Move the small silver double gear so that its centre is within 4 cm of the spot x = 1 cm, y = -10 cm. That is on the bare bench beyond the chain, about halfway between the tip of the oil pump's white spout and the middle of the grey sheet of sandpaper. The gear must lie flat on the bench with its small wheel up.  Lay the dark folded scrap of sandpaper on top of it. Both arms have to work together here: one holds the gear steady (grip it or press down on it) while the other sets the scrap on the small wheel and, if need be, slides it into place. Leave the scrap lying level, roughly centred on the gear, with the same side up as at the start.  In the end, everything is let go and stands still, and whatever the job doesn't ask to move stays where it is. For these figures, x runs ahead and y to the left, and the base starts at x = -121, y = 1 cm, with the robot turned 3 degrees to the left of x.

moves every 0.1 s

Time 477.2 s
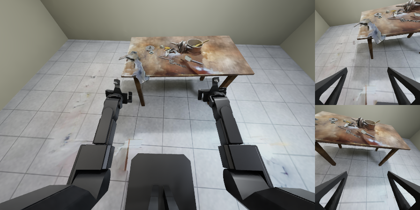C560 R578622350512550586598482496099e581602232 L441627349493555583599514499099e432603232

B505499501
L500498501 B510498500
L500498501 B515497500
L500498501 B518497500
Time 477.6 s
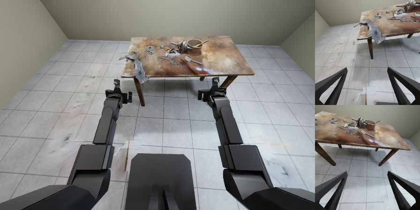C560 R578622350512550586598482496099e581602232 L441627349493555583599514499099e432603232

B520496500
B520495500
B520495500
B520495500
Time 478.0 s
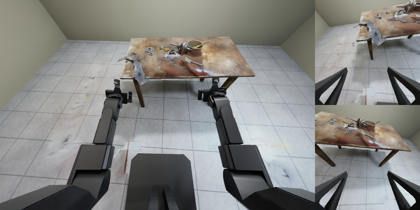C560 R578622350512550586598482496099e581602232 L441627349493555583599514499099e432603232

B520495500
B521495500
B521495500
B521495500
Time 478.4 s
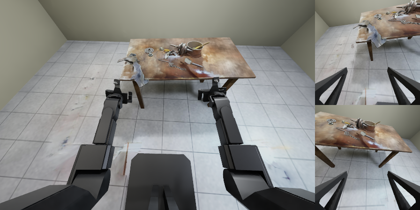C560 R578622350512550586598482496099e581602232 L441627349493555583599514499099e432603232

B520495501
B520495500
B520495500
B520495500
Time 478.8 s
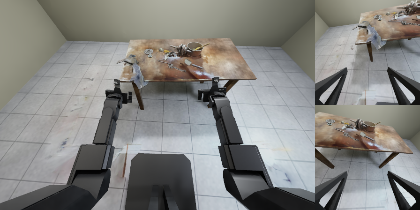C560 R578622350512550586598482496099e581602232 L441627349493555583599514499099e432603232

B520495500
B520495500
B520495500
B520495500
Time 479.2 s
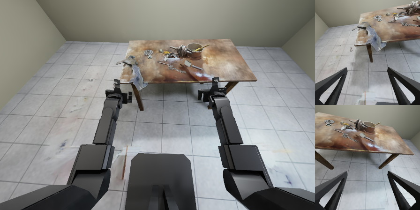C560 R578622350512550586598482496099e581602232 L441627349493555583599514499099e432603232

B520495500
B520495500
B520495500
B521495500
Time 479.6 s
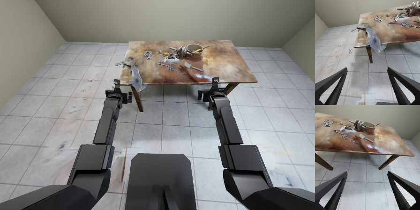C560 R578622350512550586598482496099e581602232 L441627349493555583599514499099e432603232

B521495500
B521495500
B520495500
B520495500
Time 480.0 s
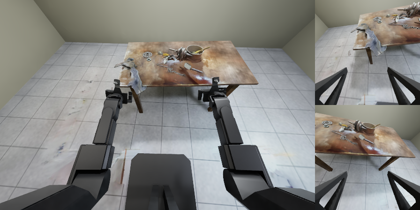C560 R578622350512550586598482496099e581602232 L441627349493555583599514499099e432603232

B520495500
B520495500
B520495500
B520495500
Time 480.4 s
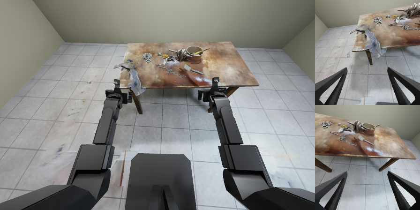C560 R578622350512550586598482496099e581602232 L441627349493555583599514499099e432603232

B520495500
B520495500
B520495500
B520495500
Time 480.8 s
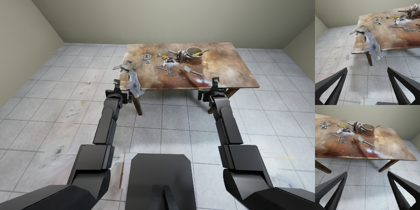C560 R578622350512550586598482496099e581602232 L441627349493555583599514499099e432603232

B520496500
B520496500
B520495500
B521495500
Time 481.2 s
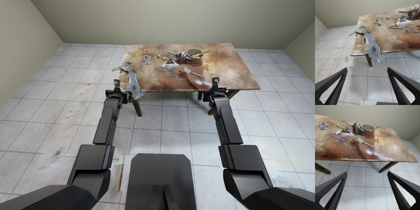C560 R578622350512550586598482496099e581602232 L441627349493555583599514499099e432603232

B521495500
B521495500
B520495500
B520495500
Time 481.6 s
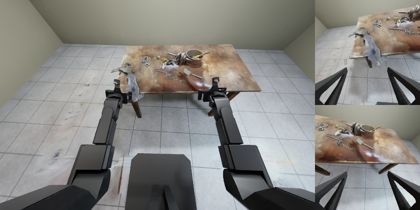C560 R578622350512550586598482496099e581602232 L441627349493555583599514499099e432603232

B520495500
B520495500
B520495500
B520495500
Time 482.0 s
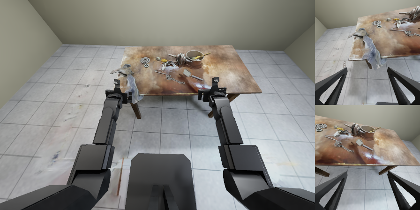C560 R578622350512550586598482496099e581602232 L441627349493555583599514499099e432603232

B520495500
B520495500
B520495500
B521495500
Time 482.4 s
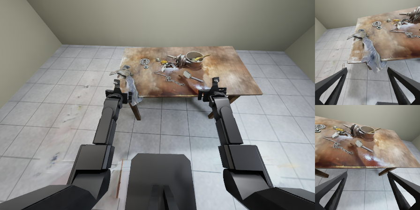C560 R578622350512550586598482496099e581602232 L441627349493555583599514499099e432603232

B521495500
B521495500
B520495500
B520495500
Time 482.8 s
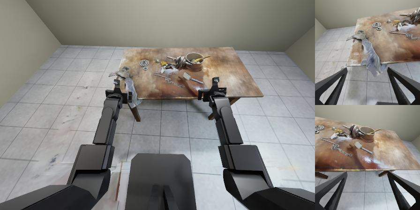C560 R578622350512550586598482496099e581602232 L441627349493555583599514499099e432603232

B520495500
B520495500
B520495500
B520495500
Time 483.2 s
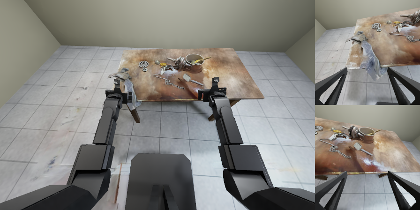C560 R578622350512550586598482496099e581602232 L441627349493555583599514499099e432603232

B520495500
B520495500
B520495500
B520495500
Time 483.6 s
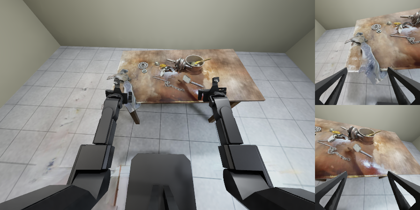C560 R578622350512550586598482496099e581602232 L441627349493555583599514499099e432603232

B520495500
B520495500
B520495500
B520495500
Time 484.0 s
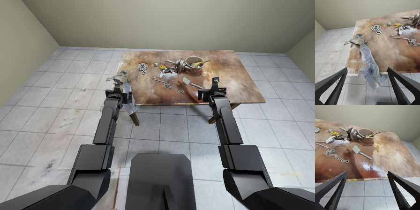C560 R578622350512550586598482496099e581602232 L441627349493555583599514499099e432603232

B521496500
B521496500
B521495500
B520495500
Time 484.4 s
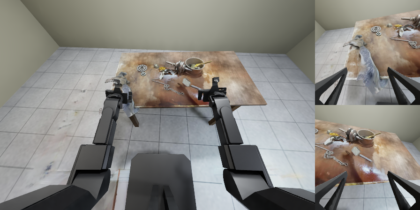C560 R578622350512550586598482496099e581602232 L441627349493555583599514499099e432603232

B520495500
B520495500
B520495500
B520495500
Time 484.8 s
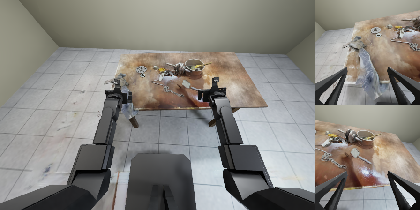C560 R578622350512550586598482496099e581602232 L441627349493555583599514499099e432603232

B520495500
B520495500
B520495500
B520495500
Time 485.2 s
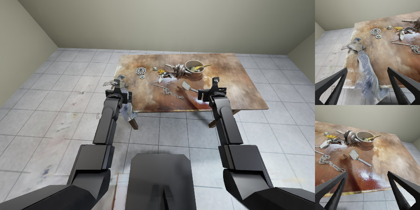C560 R578622350512550586598482496099e581602232 L441627349493555583599514499099e432603232

B520495500
B520495500
B520495500
B520495500
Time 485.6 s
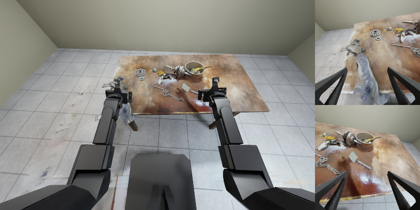C560 R578622350512550586598482496099e581602232 L441627349493555583599514499099e432603232

B521495500
B521495500
B521495500
B520495500
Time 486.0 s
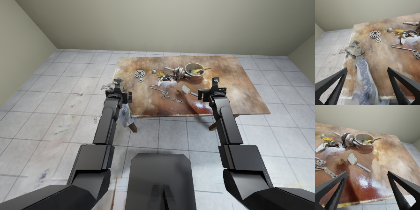C560 R578622350512550586598482496099e581602232 L441627349493555583599514499099e432603232

B520495500
B520495500
B520495500
B520495500
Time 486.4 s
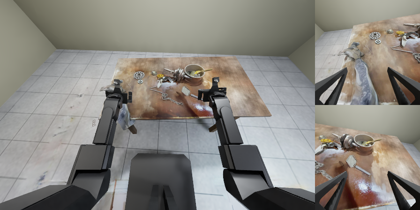C560 R578622350512550586598482496099e581602232 L441627349493555583599514499099e432603232

B520495500
B520495500
B520495500
B520495500
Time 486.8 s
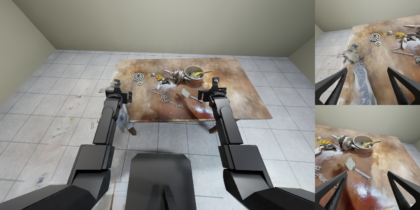C560 R578622350512550586598482496099e581602232 L441627349493555583599514499099e432603232

B520495500
B520495500
B521495500
B521495500
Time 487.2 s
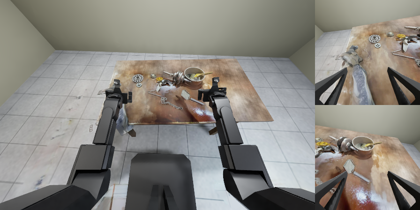C560 R578622350512550586598482496099e581602232 L441627349493555583599514499099e432603232

B521495500
B520496500
B520496500
B520495500
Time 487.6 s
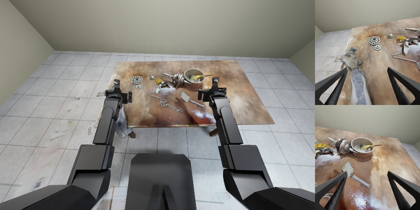C560 R578622350512550586598482496099e581602232 L441627349493555583599514499099e432603232

B520495500
B520495500
B520495500
B520495500
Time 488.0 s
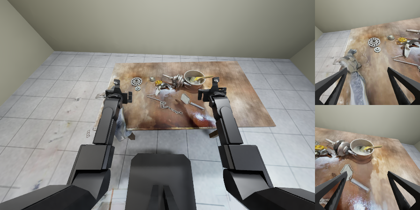C560 R578622350512550586598482496099e581602232 L441627349493555583599514499099e432603232

B520495501
B520495500
B520495500
B521495500
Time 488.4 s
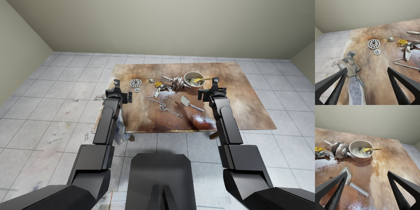C560 R578622350512550586598482496099e581602232 L441627349493555583599514499099e432603232

B521495500
B521495500
B520495500
B520495500
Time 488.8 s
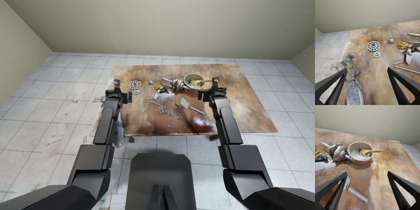C560 R578622350512550586598482496099e581602232 L441627349493555583599514499099e432603232

B520495500
B520495500
B520495500
B520495500
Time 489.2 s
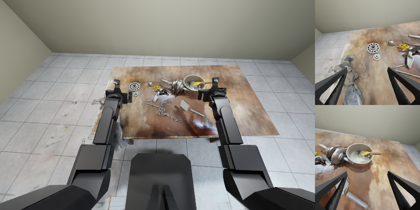C560 R578622350512550586598482496099e581602232 L441627349493555583599514499099e432603232

B520495500
B520495500
B520495500
B520495500
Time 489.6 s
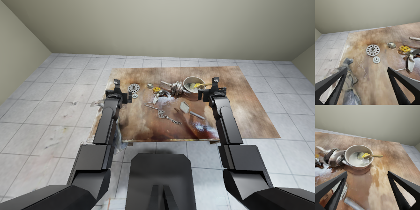C560 R578622350512550586598482496099e581602232 L441627349493555583599514499099e432603232

B520495500
B521495500
B521495500
B521495500
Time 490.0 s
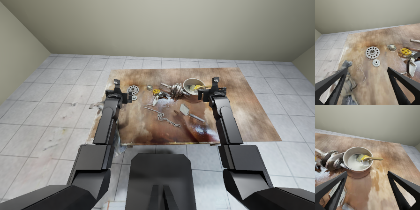C560 R578622350512550586598482496099e581602232 L441627349493555583599514499099e432603232

B520495500
B520495500
B520495500
B520495500
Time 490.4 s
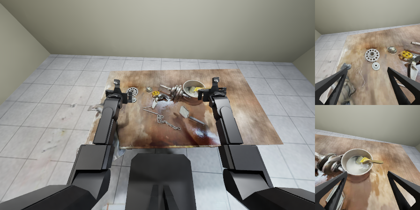C560 R578622350512550586598482496099e581602232 L441627349493555583599514499099e432603232

B520495500
B520495500
B520495500
B520495500
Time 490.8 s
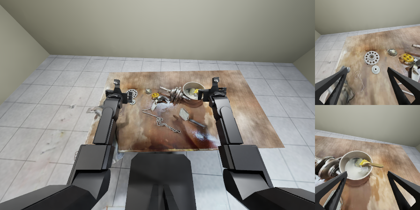C560 R578622350512550586598482496099e581602232 L441627349493555583599514499099e432603232

B520495500
B520495500
B520496500
B520496500
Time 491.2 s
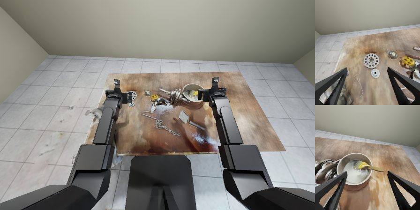C560 R578622350512550586598482496099e581602232 L441627349493555583599514499099e432603232

B520495500
B520495500
B521495500
B521495500
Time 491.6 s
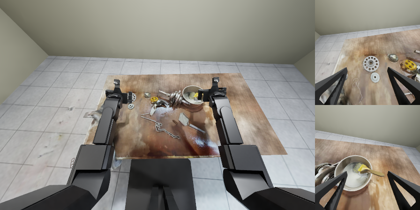C560 R578622350512550586598482496099e581602232 L441627349493555583599514499099e432603232

B521495500
B520495500
B520495500
B520495500
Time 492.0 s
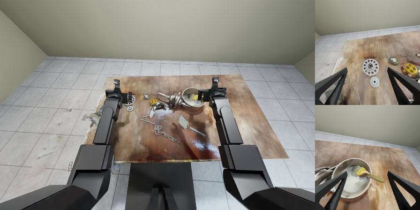C560 R578622350512550586598482496099e581602232 L441627349493555583599514499099e432603232

B520495500
B520495500
B520495500
B520495500
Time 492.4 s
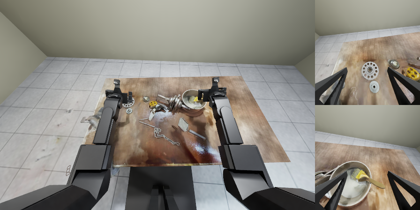C560 R578622350512550586598482496099e581602232 L441627349493555583599514499099e432603232

B520495500
B520495500
B520495500
B521495500
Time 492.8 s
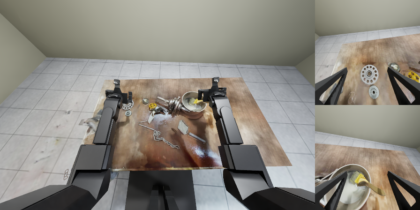C560 R578622350512550586598482496099e581602232 L441627349493555583599514499099e432603232

B521495500
B521495500
B520495500
B520495500
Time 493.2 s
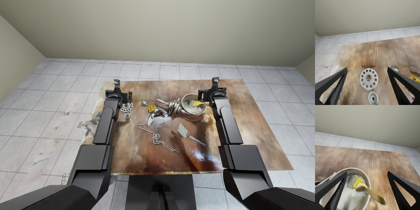C560 R578622350512550586598482496099e581602232 L441627349493555583599514499099e432603232

B520495500
B515496500
B510497500
B506498500
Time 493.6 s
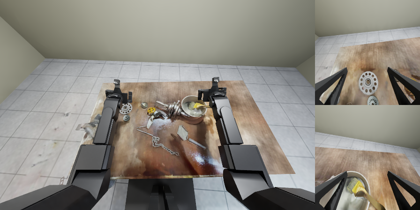C560 R578622350512550586598482496099e581602232 L441627349493555583599514499099e432603232

hold
hold
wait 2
R496502494500498500500 L500503498500501500500
R492504488499496501500 L500505495499502499500
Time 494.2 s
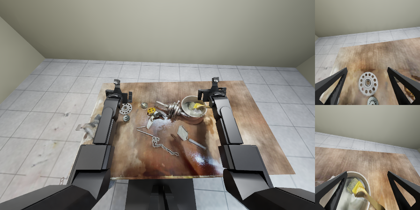C560 R577622350511550586598482498099e581602231 L441627349494555583599513498099e432603231

R486508477498493501488 L500511489498504499500
R483510469498491501488 L497516484498505500500
R485508471498492501494 L496517483497503500500
R485507473498492500491 L497516484497503500494
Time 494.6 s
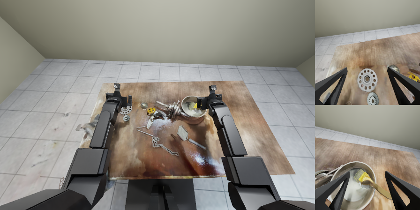C560 R571627339501553585598484508084e583602221 L442631345500556583599512492098e429602228

R481505473499491501491 L499514485498505499494
R481506471498491501495 L496516483497505499500
R482510468497491501489 L496518482497504499500
R481508469498490501489 L496519483497504500500
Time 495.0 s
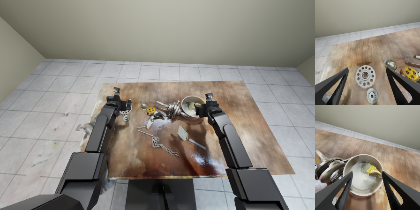C560 R563630328490555583597486521068e585600213 L442634340507557582598510485093e426601224

R482507470498490501495 L496520482496504500500
R481508469498490501490 L495520482496504499495
R481508469498490501490 L497520482497505499495
R481508470498491501495 L496520482497504500500
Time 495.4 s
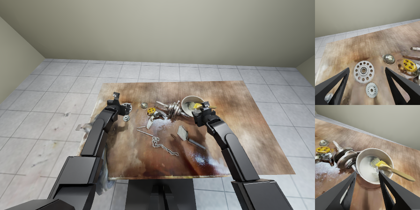C560 R556633317478557579593489534055e588598205 L441639335513559580597508478088e422600221

R482511470498491501495 L496521481496504499500
R481514470498490502495 L498521481496505499500
R484515471497490501500 L496520482496504500500
R485519471496491501500 L498520481496504499494
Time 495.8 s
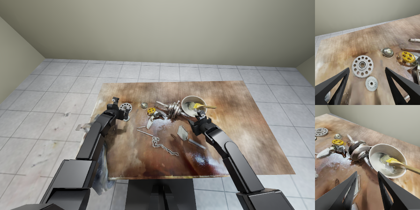C560 R548638307467557575588491546050e591596199 L441644330519560578596506472087e419598218

R484522471497490501500 L500520480496505499494
R485524471496490501500 L499520480496505500500
R487528470495491499494 L497520481496505500500
R488527471496491499494 L498521481496505499500
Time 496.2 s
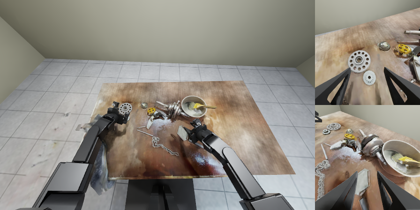C560 R541644298456558569582494557046e593594197 L441649325525562575594504465082e416597216

R486526470495490501500 L498520481496505499500
R490525472496491500500 L498519481496504499494
R493522478497493499500 L498517483496503500494
R493519480496494499500 L498515486497503500500
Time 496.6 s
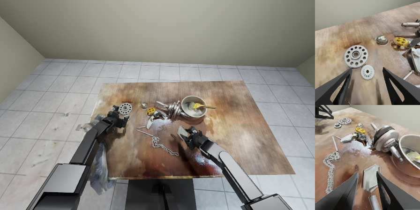C560 R536652290448559562575498566044e594593197 L441654321530563572592502460076e414595215

R494515483497495499500 L499512488498503500500
R497512486498496499500 L498512488497502500500
R499511488498497499500 L499510489497501500500
R499510488498497499500 L499510490
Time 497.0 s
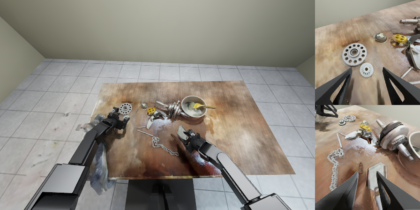C560 R534654287445560559572499569044e595593197 L441655319531563571591501458076e413595215

R498510488498497499500 L499509490498501500500
R498510488498497499500 L499509490
R498510488498497499500 L499510489497502500500
R499509489498497499500 L499510489497502500500
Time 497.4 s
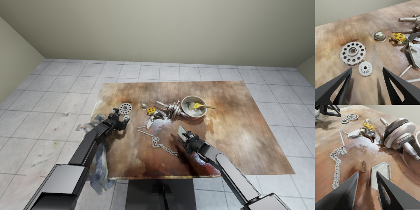C560 R533656284443560557570500571044e595593197 L441657318533564570590501457076e412595215

R500508491 L498508492
R502506493 L498506493
R502505495 L499506494
R502504495 L499506494
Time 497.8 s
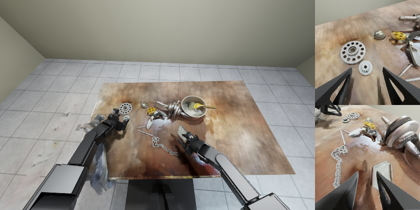C560 R532657284443560556570500572044e595593198 L441657317533564569590501457076e412595215

R501504495 L499505494
R501504495 L499504495
R501503495 L500503496
R501502497
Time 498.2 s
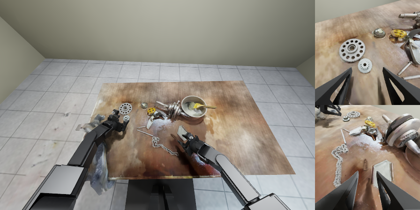C560 R533658283443561555569500572044e595593197 L440658316533565568590500456076e411594215

R500501498
hold
hold
R496503502500501500494 L500502503500497500500
R492505504500503500494 L500505506500493500500
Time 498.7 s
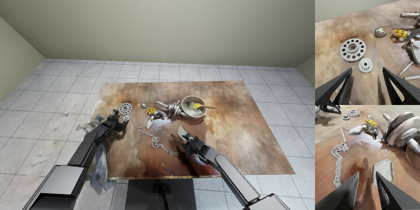C560 R533659282444562555570499572040e595593197 L439659316531565569591501459076e412595214

R485508507500505500490 L502507510500489500500
R479506510501505502494 L506507512501489499500
R478505509500504503500 L505504513501490499500
R489502510501503501500 L499501511501493500500
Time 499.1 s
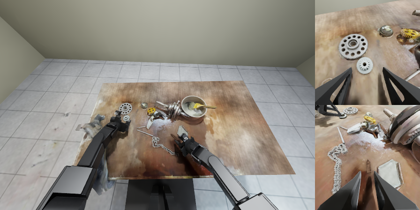C560 R528662283447562558574500568031e589596197 L441664317522566571596500471076e419598214

R492501510501503500500 L500498514502495499495
R491503508 L498499515502494500495
R488503509501502502500 L500499516502494500500
R489502510501502502500 L502499515503495499500
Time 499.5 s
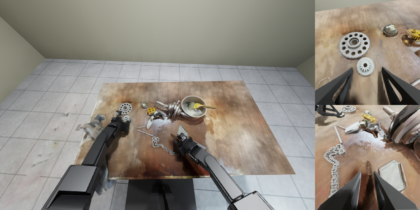C560 R527665284449563559575500566031e586597198 L441666318518566573597500477071e422599215

R492501508 L500498514503496500500
R493501507 L499499512501497500500
R495502507 L500499512
R495501507 L500497513
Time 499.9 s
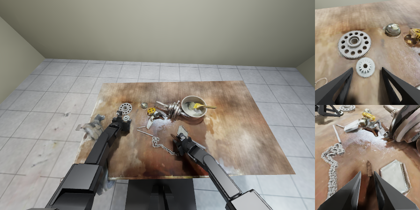C560 R526667285449563559576500566031e585598199 L441668319516567573598500479071e423600216

R495498507 L500495512
R494496506 L501493511
R494496507 L501493511
R494496507 L501493511503499500500
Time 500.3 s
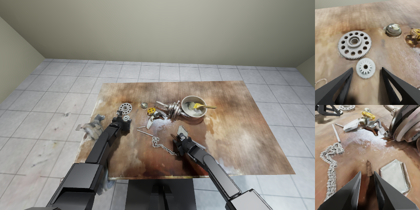C560 R526667285449563559576500565031e585598199 L441668320516566573598500479071e423600216

R494496507 L500494509
R495496506 L499497505
R498498503 L499499502
hold
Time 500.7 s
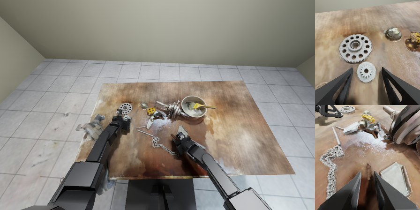C560 R525666286449562560576500565031e584598200 L441667322515565575598500480071e424600217

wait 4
R499502502 L499502500
R498505503 L499505500
R498505502 L499504500
R500506499 L500504500
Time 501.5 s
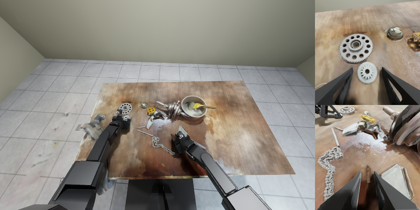C560 R524667287448561560576500565031e584599201 L440668322515565575598500480071e424600218

R501506498 L501504500
R501507498 L501505500
R501506499 L502506499
R500506499 L502506498
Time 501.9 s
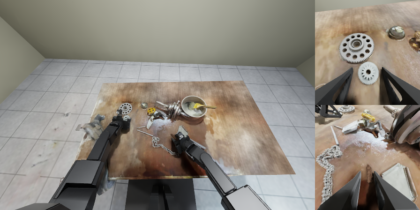C560 R524668287448561560576500565031e583599202 L440669322515564575598500481071e424600219

R500500500 L500500500
R500500500 L500500500500500500500
L500499500
hold
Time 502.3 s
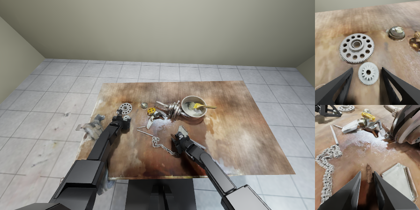C560 R524669287449561560576500565031e583599202 L440669322515564575598500481071e424600219

R500501500501500501495 L501500499500500500495
R500502500501500501495 L501500499500500500495
R501504499499500499492 L502500499500501500492
R501503499499500499492 L502500499500501500492
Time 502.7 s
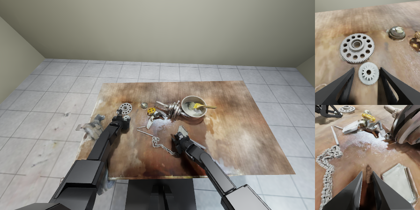C560 R524669287448561560576500565022e583599202 L440669322514564576598500481061e424600219

R501502500500500500492 L501500499500500500492
R502502500500500500492 L500500499500500500492
R502502500500501499493 L501500499500500500492
R502502499500501499494 L501501499500500500492
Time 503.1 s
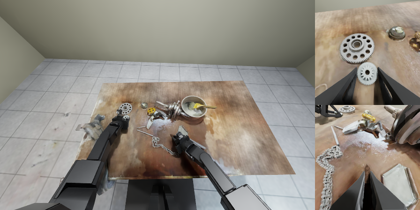C560 R523669287448560560576500565013e583599202 L440669322514564576598500481049e424600219

R502502499500500500495 L500501498500500500492
R502502500500500500495 L500501498500500500492
R503502500 L500500499500500500495
R503502500 L500500500500500500506
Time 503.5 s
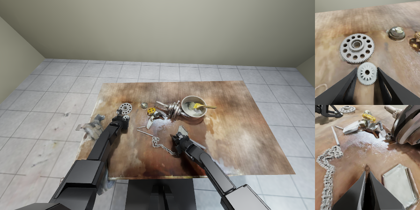C560 R523669287448560560576500566010e583599202 L440669323514564576598500481048e424600219

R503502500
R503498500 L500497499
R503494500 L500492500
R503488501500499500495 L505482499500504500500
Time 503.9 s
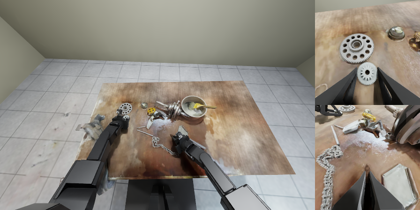C560 R523669287448561560575500566010e583599202 L440668322514564575598501481048e424600219

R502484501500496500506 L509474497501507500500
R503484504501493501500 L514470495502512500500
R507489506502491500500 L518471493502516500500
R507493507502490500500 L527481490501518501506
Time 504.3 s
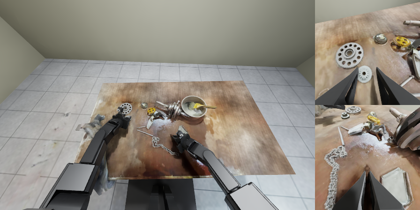C560 R523665287443562554569501572009e587598204 L446659321526564572594500466043e420599216

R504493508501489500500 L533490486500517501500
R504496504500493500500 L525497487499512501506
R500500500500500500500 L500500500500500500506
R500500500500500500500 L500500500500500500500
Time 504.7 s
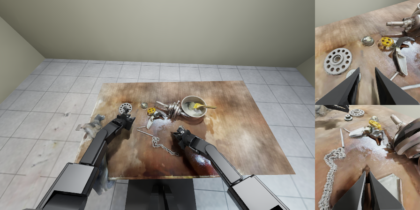C560 R524663291439561550563498578009e590598209 L455656318536563568588500453037e418598216

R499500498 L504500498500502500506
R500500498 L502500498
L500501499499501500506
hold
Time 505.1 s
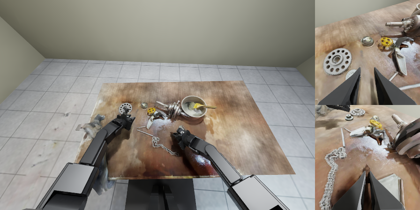C560 R524663290439561550562499578010e590598209 L456656318537563568588500452032e418598216

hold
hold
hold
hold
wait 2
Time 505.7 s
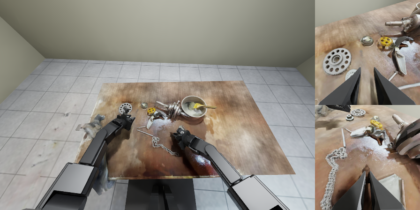C560 R523663290438561550562499578010e590598209 L456656318537563568588500452032e418598216

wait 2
L496500499500497500504
L492501498500495500500
L485504495500490500517
L481506491499487500516
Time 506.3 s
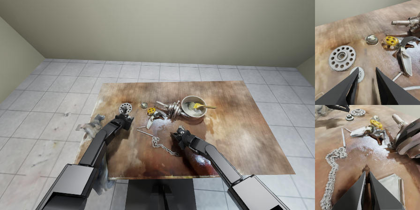C560 R524663290438561549562499578010e591598209 L451657318530564570592501460045e418598215

L488505490498490500509
L492502493499492499516
L490500497501492499515
L490501495500493500508
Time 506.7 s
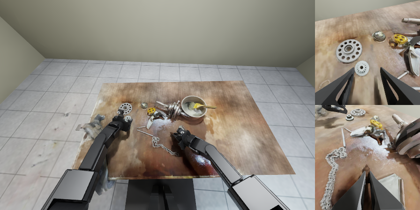C560 R524663290438561549562499578010e591598209 L446658316522565572595501470063e421598211

L493503493499494500500
L494501495500494499500
L496501496500496499500
L496501496500496499506
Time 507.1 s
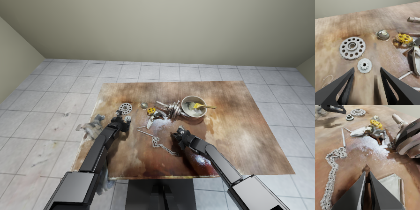C560 R524663290438561549562499578011e591598209 L444659315519566573597501475065e422599209

L494501495500495500506
L494502495500495500500
L498501495500497499500
L500501497
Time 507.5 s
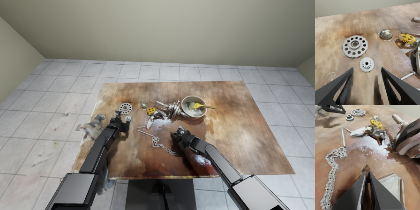C560 R524663290438561549562499578011e591598209 L442659315516566574598501478069e423599208

L500501497
L500501497
L500501497
L500500497
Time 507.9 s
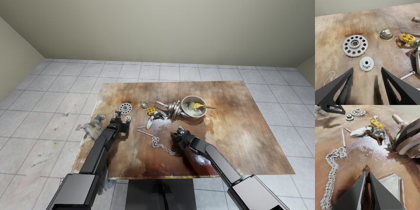C560 R524663290438561549562499578011e591598209 L442659314516566574598500479069e423599208

hold
hold
hold
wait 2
L500504506
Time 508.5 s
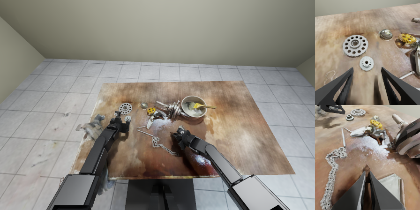C560 R524663290438561549562499578011e591598209 L442659314515565574598500480069e424599208

L501507512
L502511515500499500500
L502509518
L503507515
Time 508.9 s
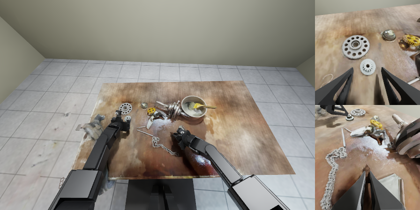C560 R524663290438561549562499578011e591598209 L442662317514565575598500482069e425600211

L502507511
L503507511
L504505511
L504505510
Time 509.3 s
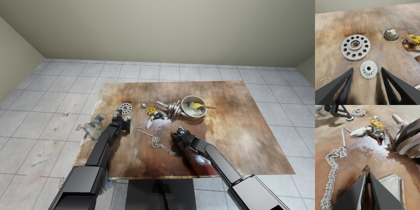C560 R524663290438561549562499578011e591598209 L442664319514565574598500482069e425600214

L504507508
L503507506
L504504505
L503500506
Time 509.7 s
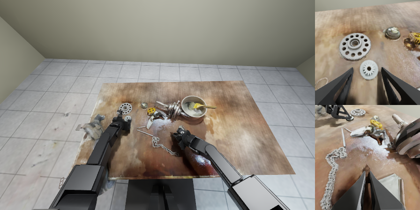C560 R524663290438561549562499578011e591598209 L442666320514566574598500482069e426601215

L504499507
L503499507
L504499507
L502499506
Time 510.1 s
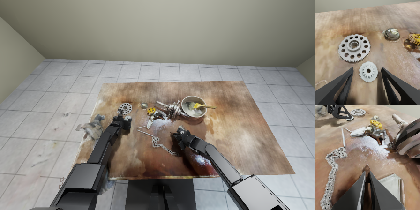C560 R524663290438561549562499578011e591598209 L442666321514565575598500481069e426601216

L501500502
hold
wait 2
L500504500
L501506500
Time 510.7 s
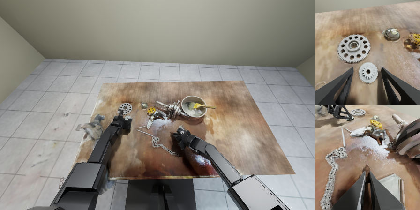C560 R524663290438561549562499578011e591598209 L443667321514565574598500481069e426601217

L501506500
L501504501
L501503502
L500504501
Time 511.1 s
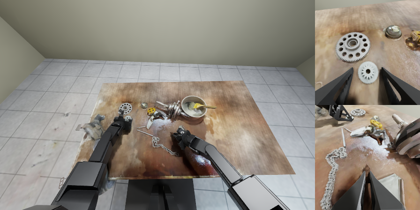C560 R524663290438561549562499578011e591598209 L443669321514565574598500481069e426601217

L501504501
L500504501
L500500500
hold
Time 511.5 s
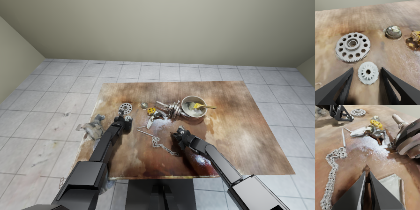C560 R524663290438561549562499578011e591598209 L443669321514565575598500481069e426601218

hold
L500498499
L499497499
L499497499
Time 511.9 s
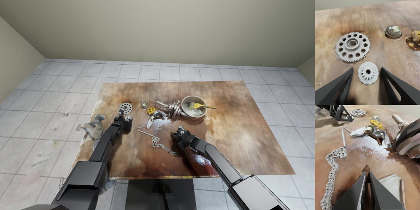C560 R524663290438561549562499578011e591598209 L443669321514565574598500481069e426601218

L499499498501500500495
L499500498501500500495
L499500497500500500492
L499500499500500500492
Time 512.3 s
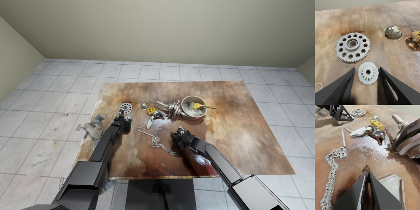C560 R524663290438561549562499578011e591598209 L443669321514565575598500481059e426601218

L499500499500500500492
L499500498500500500492
L498499499500500500492
L499500499500500500492
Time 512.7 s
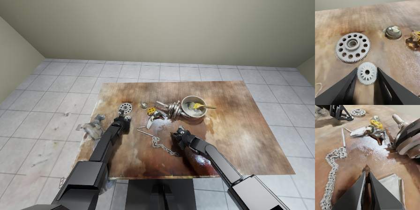C560 R524663290438561549562499578011e591598209 L443669321514565575598500481048e426601218

L499500499500500500492
L499500498500500500495
L499500499500500500495
L499500498500500500506
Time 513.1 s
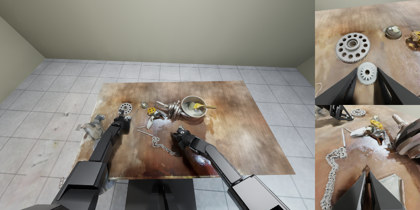C560 R524663290438561549562499578011e591598209 L443669321514565575598500481048e426601218

hold
L500496499
L500492499
R500499500500498500500 L504482500501503500500
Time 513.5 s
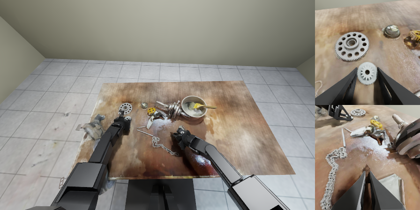C560 R524663290438561549562499578011e591598209 L443668320515566574598500480048e426601217

R500499501500497500500 L507473501502506500500
R501498504500495500500 L514469500503512500500
R500497506500492500506 L520470498503516500500
R501498506501492500500 L529479494502517500500
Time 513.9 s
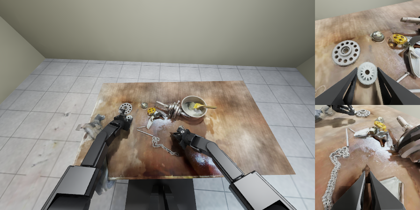C560 R523662290434561544555499584011e593597213 L450659318528565570593500463048e421599214

R502499505500492500500 L535486492501517500500
R501502501499494499500 L526493494501511500500
R501501503500495499500 L524496494501511500500
R500499502500493500500 L529498491501514501500
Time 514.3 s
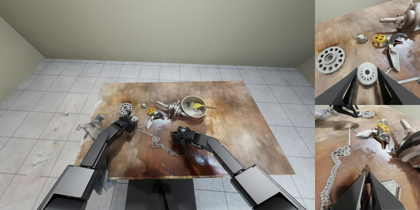C560 R523661291430561538547500588011e596596218 L461657313541566563584499446048e419598214

R502500502500494499500 L526497494501512501500
R504500505500495499500 L528494497502512499500
R501500502500493499500 L531494496502514500500
R501501502500495499500 L526494500502512501500
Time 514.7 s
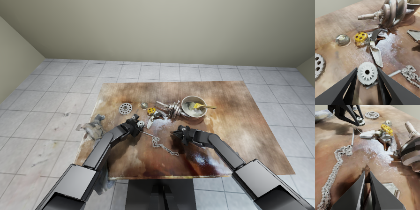C560 R523660292427561532540500592011e598595222 L472659306552567554573498432048e418597216

R502500504500495499500 L527491503503512500500
R502501501499493499500 L531490503503514500500
R502501503500494499500 L527491503503511500500
R503501505501494499500 L527492502503512500500
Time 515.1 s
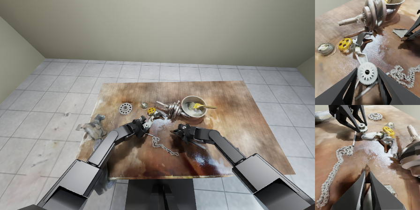C560 R524659293425560527534500594011e599594226 L481658303559567546562498422048e418598220

R502502502500492499500 L533493499502515499500
R503502502500494498500 L528493502502512499500
R504501505500495498500 L526495503502511500500
R503501502500493499500 L533497498502514500500
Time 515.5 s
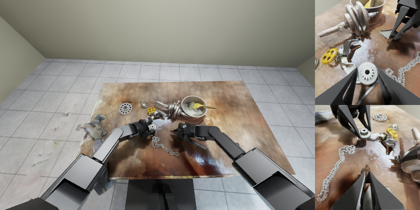C560 R523659293422560519524500597011e600593232 L493657299568566533544499410048e419598226

R503502503500494498500 L531497500502511499500
R504501504500494498500 L531499501502512499500
R502501502500492499500 L531505498501516500500
R501502503500492498500 L531512499500516500500
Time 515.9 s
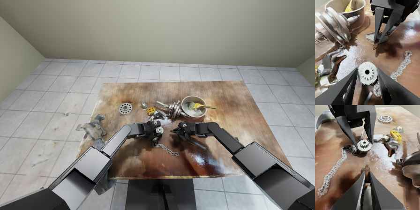C560 R523658294421560512515500599011e601592237 L505659295574565518525499403048e422599234

R500502505500494498500 L525515503501514500500
R499502502500496499500 L515514503500510501500
R494504500 L509514504500506501500
R490505500 L508512505501505500500
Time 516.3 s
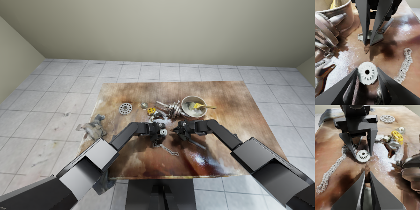C560 R523659295421561508511500599011e601591240 L510665293576565508512499401048e425599243

R489504501 L508510505500504500500
R485502502 L506506508
R486501501 L504503509
R488502501 L503503508
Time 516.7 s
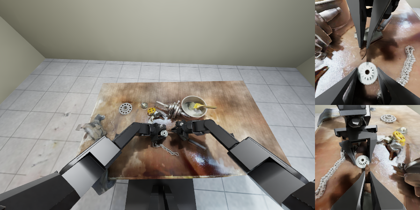C560 R520659295421561508511500599011e599592241 L511668292576565506509498400048e427599245

R488502501 L503502509
R491502501 L504500509
R491501501 L503502508
R490502501 L502504507
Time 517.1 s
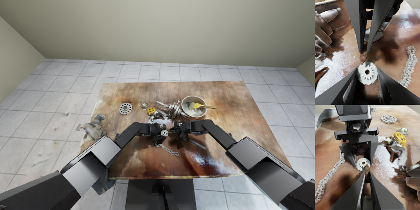C560 R518660295421561508511500599011e597593242 L512668293577564506509499400048e427599246

R491502501 L501504507
R492500500 L500503506
R496500501 L500503505
R496500501 L500503505
R496500501 L500503505
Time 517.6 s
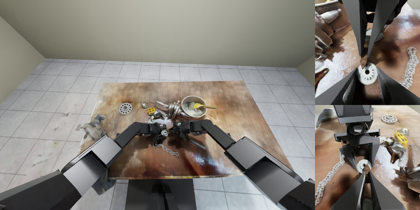C560 R517660295421561508511500599011e597593242 L512668293577563506509499400048e428599247

R496500501 L500503505
R496500501 L499503503
R497500500 L498503502
L498503501
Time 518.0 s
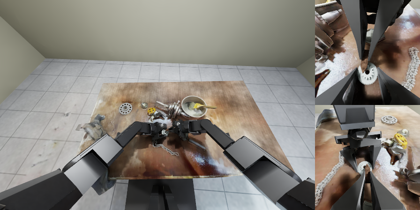C560 R516660296421561508510500599011e596594242 L513668294577564506509499400048e428598248

L498503501
L497503501
L497503501
L497503501
R498501499 L498503501
R495502498500499500500 L498503501
R490503496 L497503500
R489504497 L497503500
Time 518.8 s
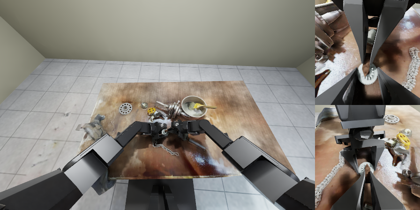C560 R514661295422562507509500600011e595594243 L513668294577564506509499400048e429598248

R491503497 L497503500
R494504497500500500500 L497503500
R495505497 L497503500
R496504497 L497503500
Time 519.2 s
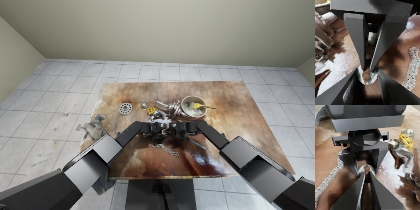C560 R512662295422562507509499600011e593595243 L513668294577564506509499400048e429598248

R497504497 L497502500
R500506498 L497503500
R500506499 L498502500
R500504499 L498502500
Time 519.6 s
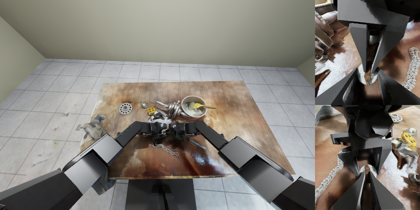C560 R511664294421561507509500600011e592595243 L513668294577564506509499400048e429598248

R499502500 L498502500
L498502500
L497503500
L497503500
L497503500
L497503500
L498503500
L497503500
L498502499
L498502499
R500501499500500499514 L498502499
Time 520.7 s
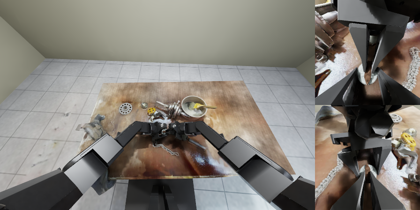C560 R511664294421561508509499600013e592595243 L513668295577564507509500400048e429598248

R500501499500499499508 L499501499
R500501497500499500512 L499501499
R500500496499500500507
R502498497499500500505 L499500499
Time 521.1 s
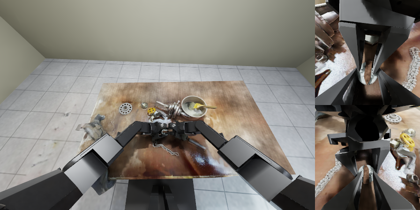C560 R511664295422562507508498600026e592595244 L513669295577564507509500400048e429598248

R502494498 L500500499
R508488499 L500500499500500501514
R512482499 L500500498
R521479502 L500499499500500500510
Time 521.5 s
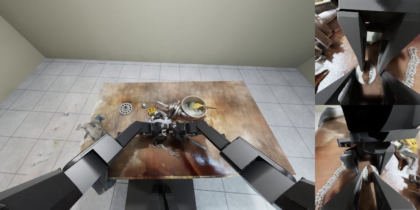C560 R512661292422562505507501600026e594594242 L513669294576565505507499400059e429598248

R525478505 L499498502
R526477504 L497493502501499500509
R524477503 L495487502501499500508
R523477502 L489475501501499498505
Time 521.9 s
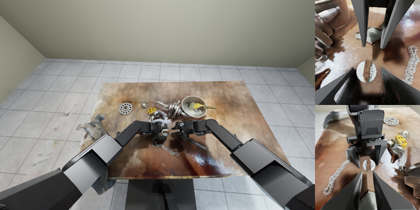C560 R521654292422562505508501600026e601591239 L511667294574567505507499400067e427598247

R523477502 L484466500501499497500
R519481503 L481466498
R514486503 L484469498502499497500
R509489502 L487473498502499497500
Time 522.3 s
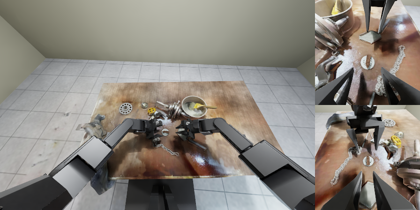C560 R526649292422562506508500600026e606589237 L504657294575566506508499400067e420596243

R508490501 L490477497
R508492502 L492481497
R507493503 L494483498
R505494503 L494486497
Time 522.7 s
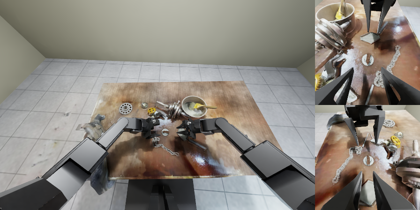C560 R527648292422562506508500600026e607588236 L501652294575566506509499400067e416595241

R505494502 L495487497
R505495502 L495488497
R505495502 L495488497
R504496502 L495488497
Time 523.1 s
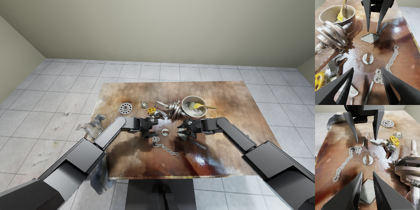C560 R528647293422562507508500600026e607588236 L499650294575566506509500400067e414595240

R501497501 L496489496
L498491497
L500492497
L500494497
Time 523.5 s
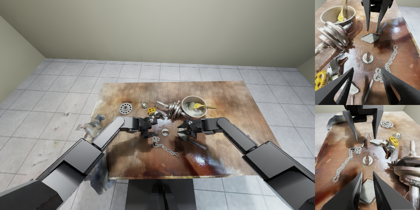C560 R528647293422562507509500600026e608588236 L498649294575566506509500400067e414594239

L500494497
L500494497
L500494497
L500496498
L500497499
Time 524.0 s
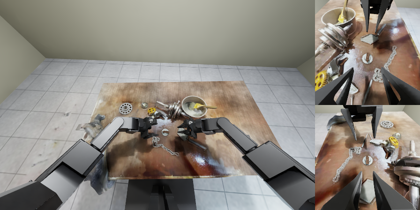C560 R528647293421562507509500600026e608588236 L498648293576565507509500400067e413594238

hold
hold
hold
hold
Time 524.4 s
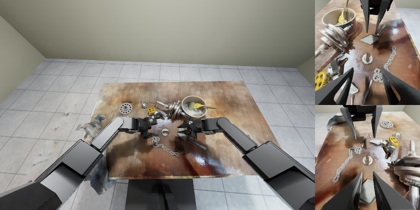C560 R528647293421562507509500600026e608588236 L498647293576565507509500400067e413594238

hold
hold
hold
hold
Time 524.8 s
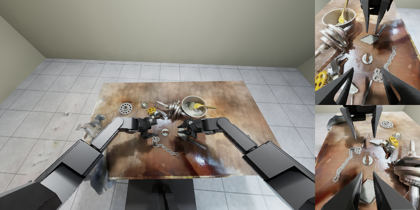C560 R528647293421562507509500600026e608588236 L498647293576565507509500400067e413594238

hold
hold
hold
hold
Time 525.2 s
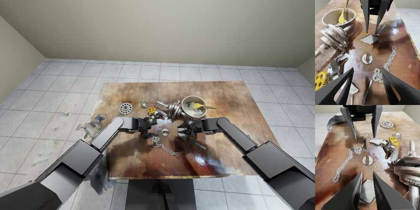C560 R528647293421562507509500600026e608588236 L498647293576565507509500400067e413594238

hold
hold
hold
hold
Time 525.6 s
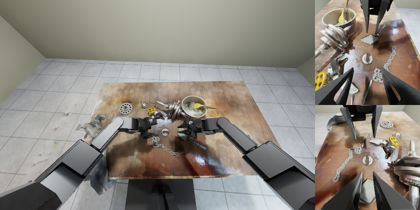C560 R528647293421562507509500600026e608588236 L498647293576565507509500400067e413594238

done
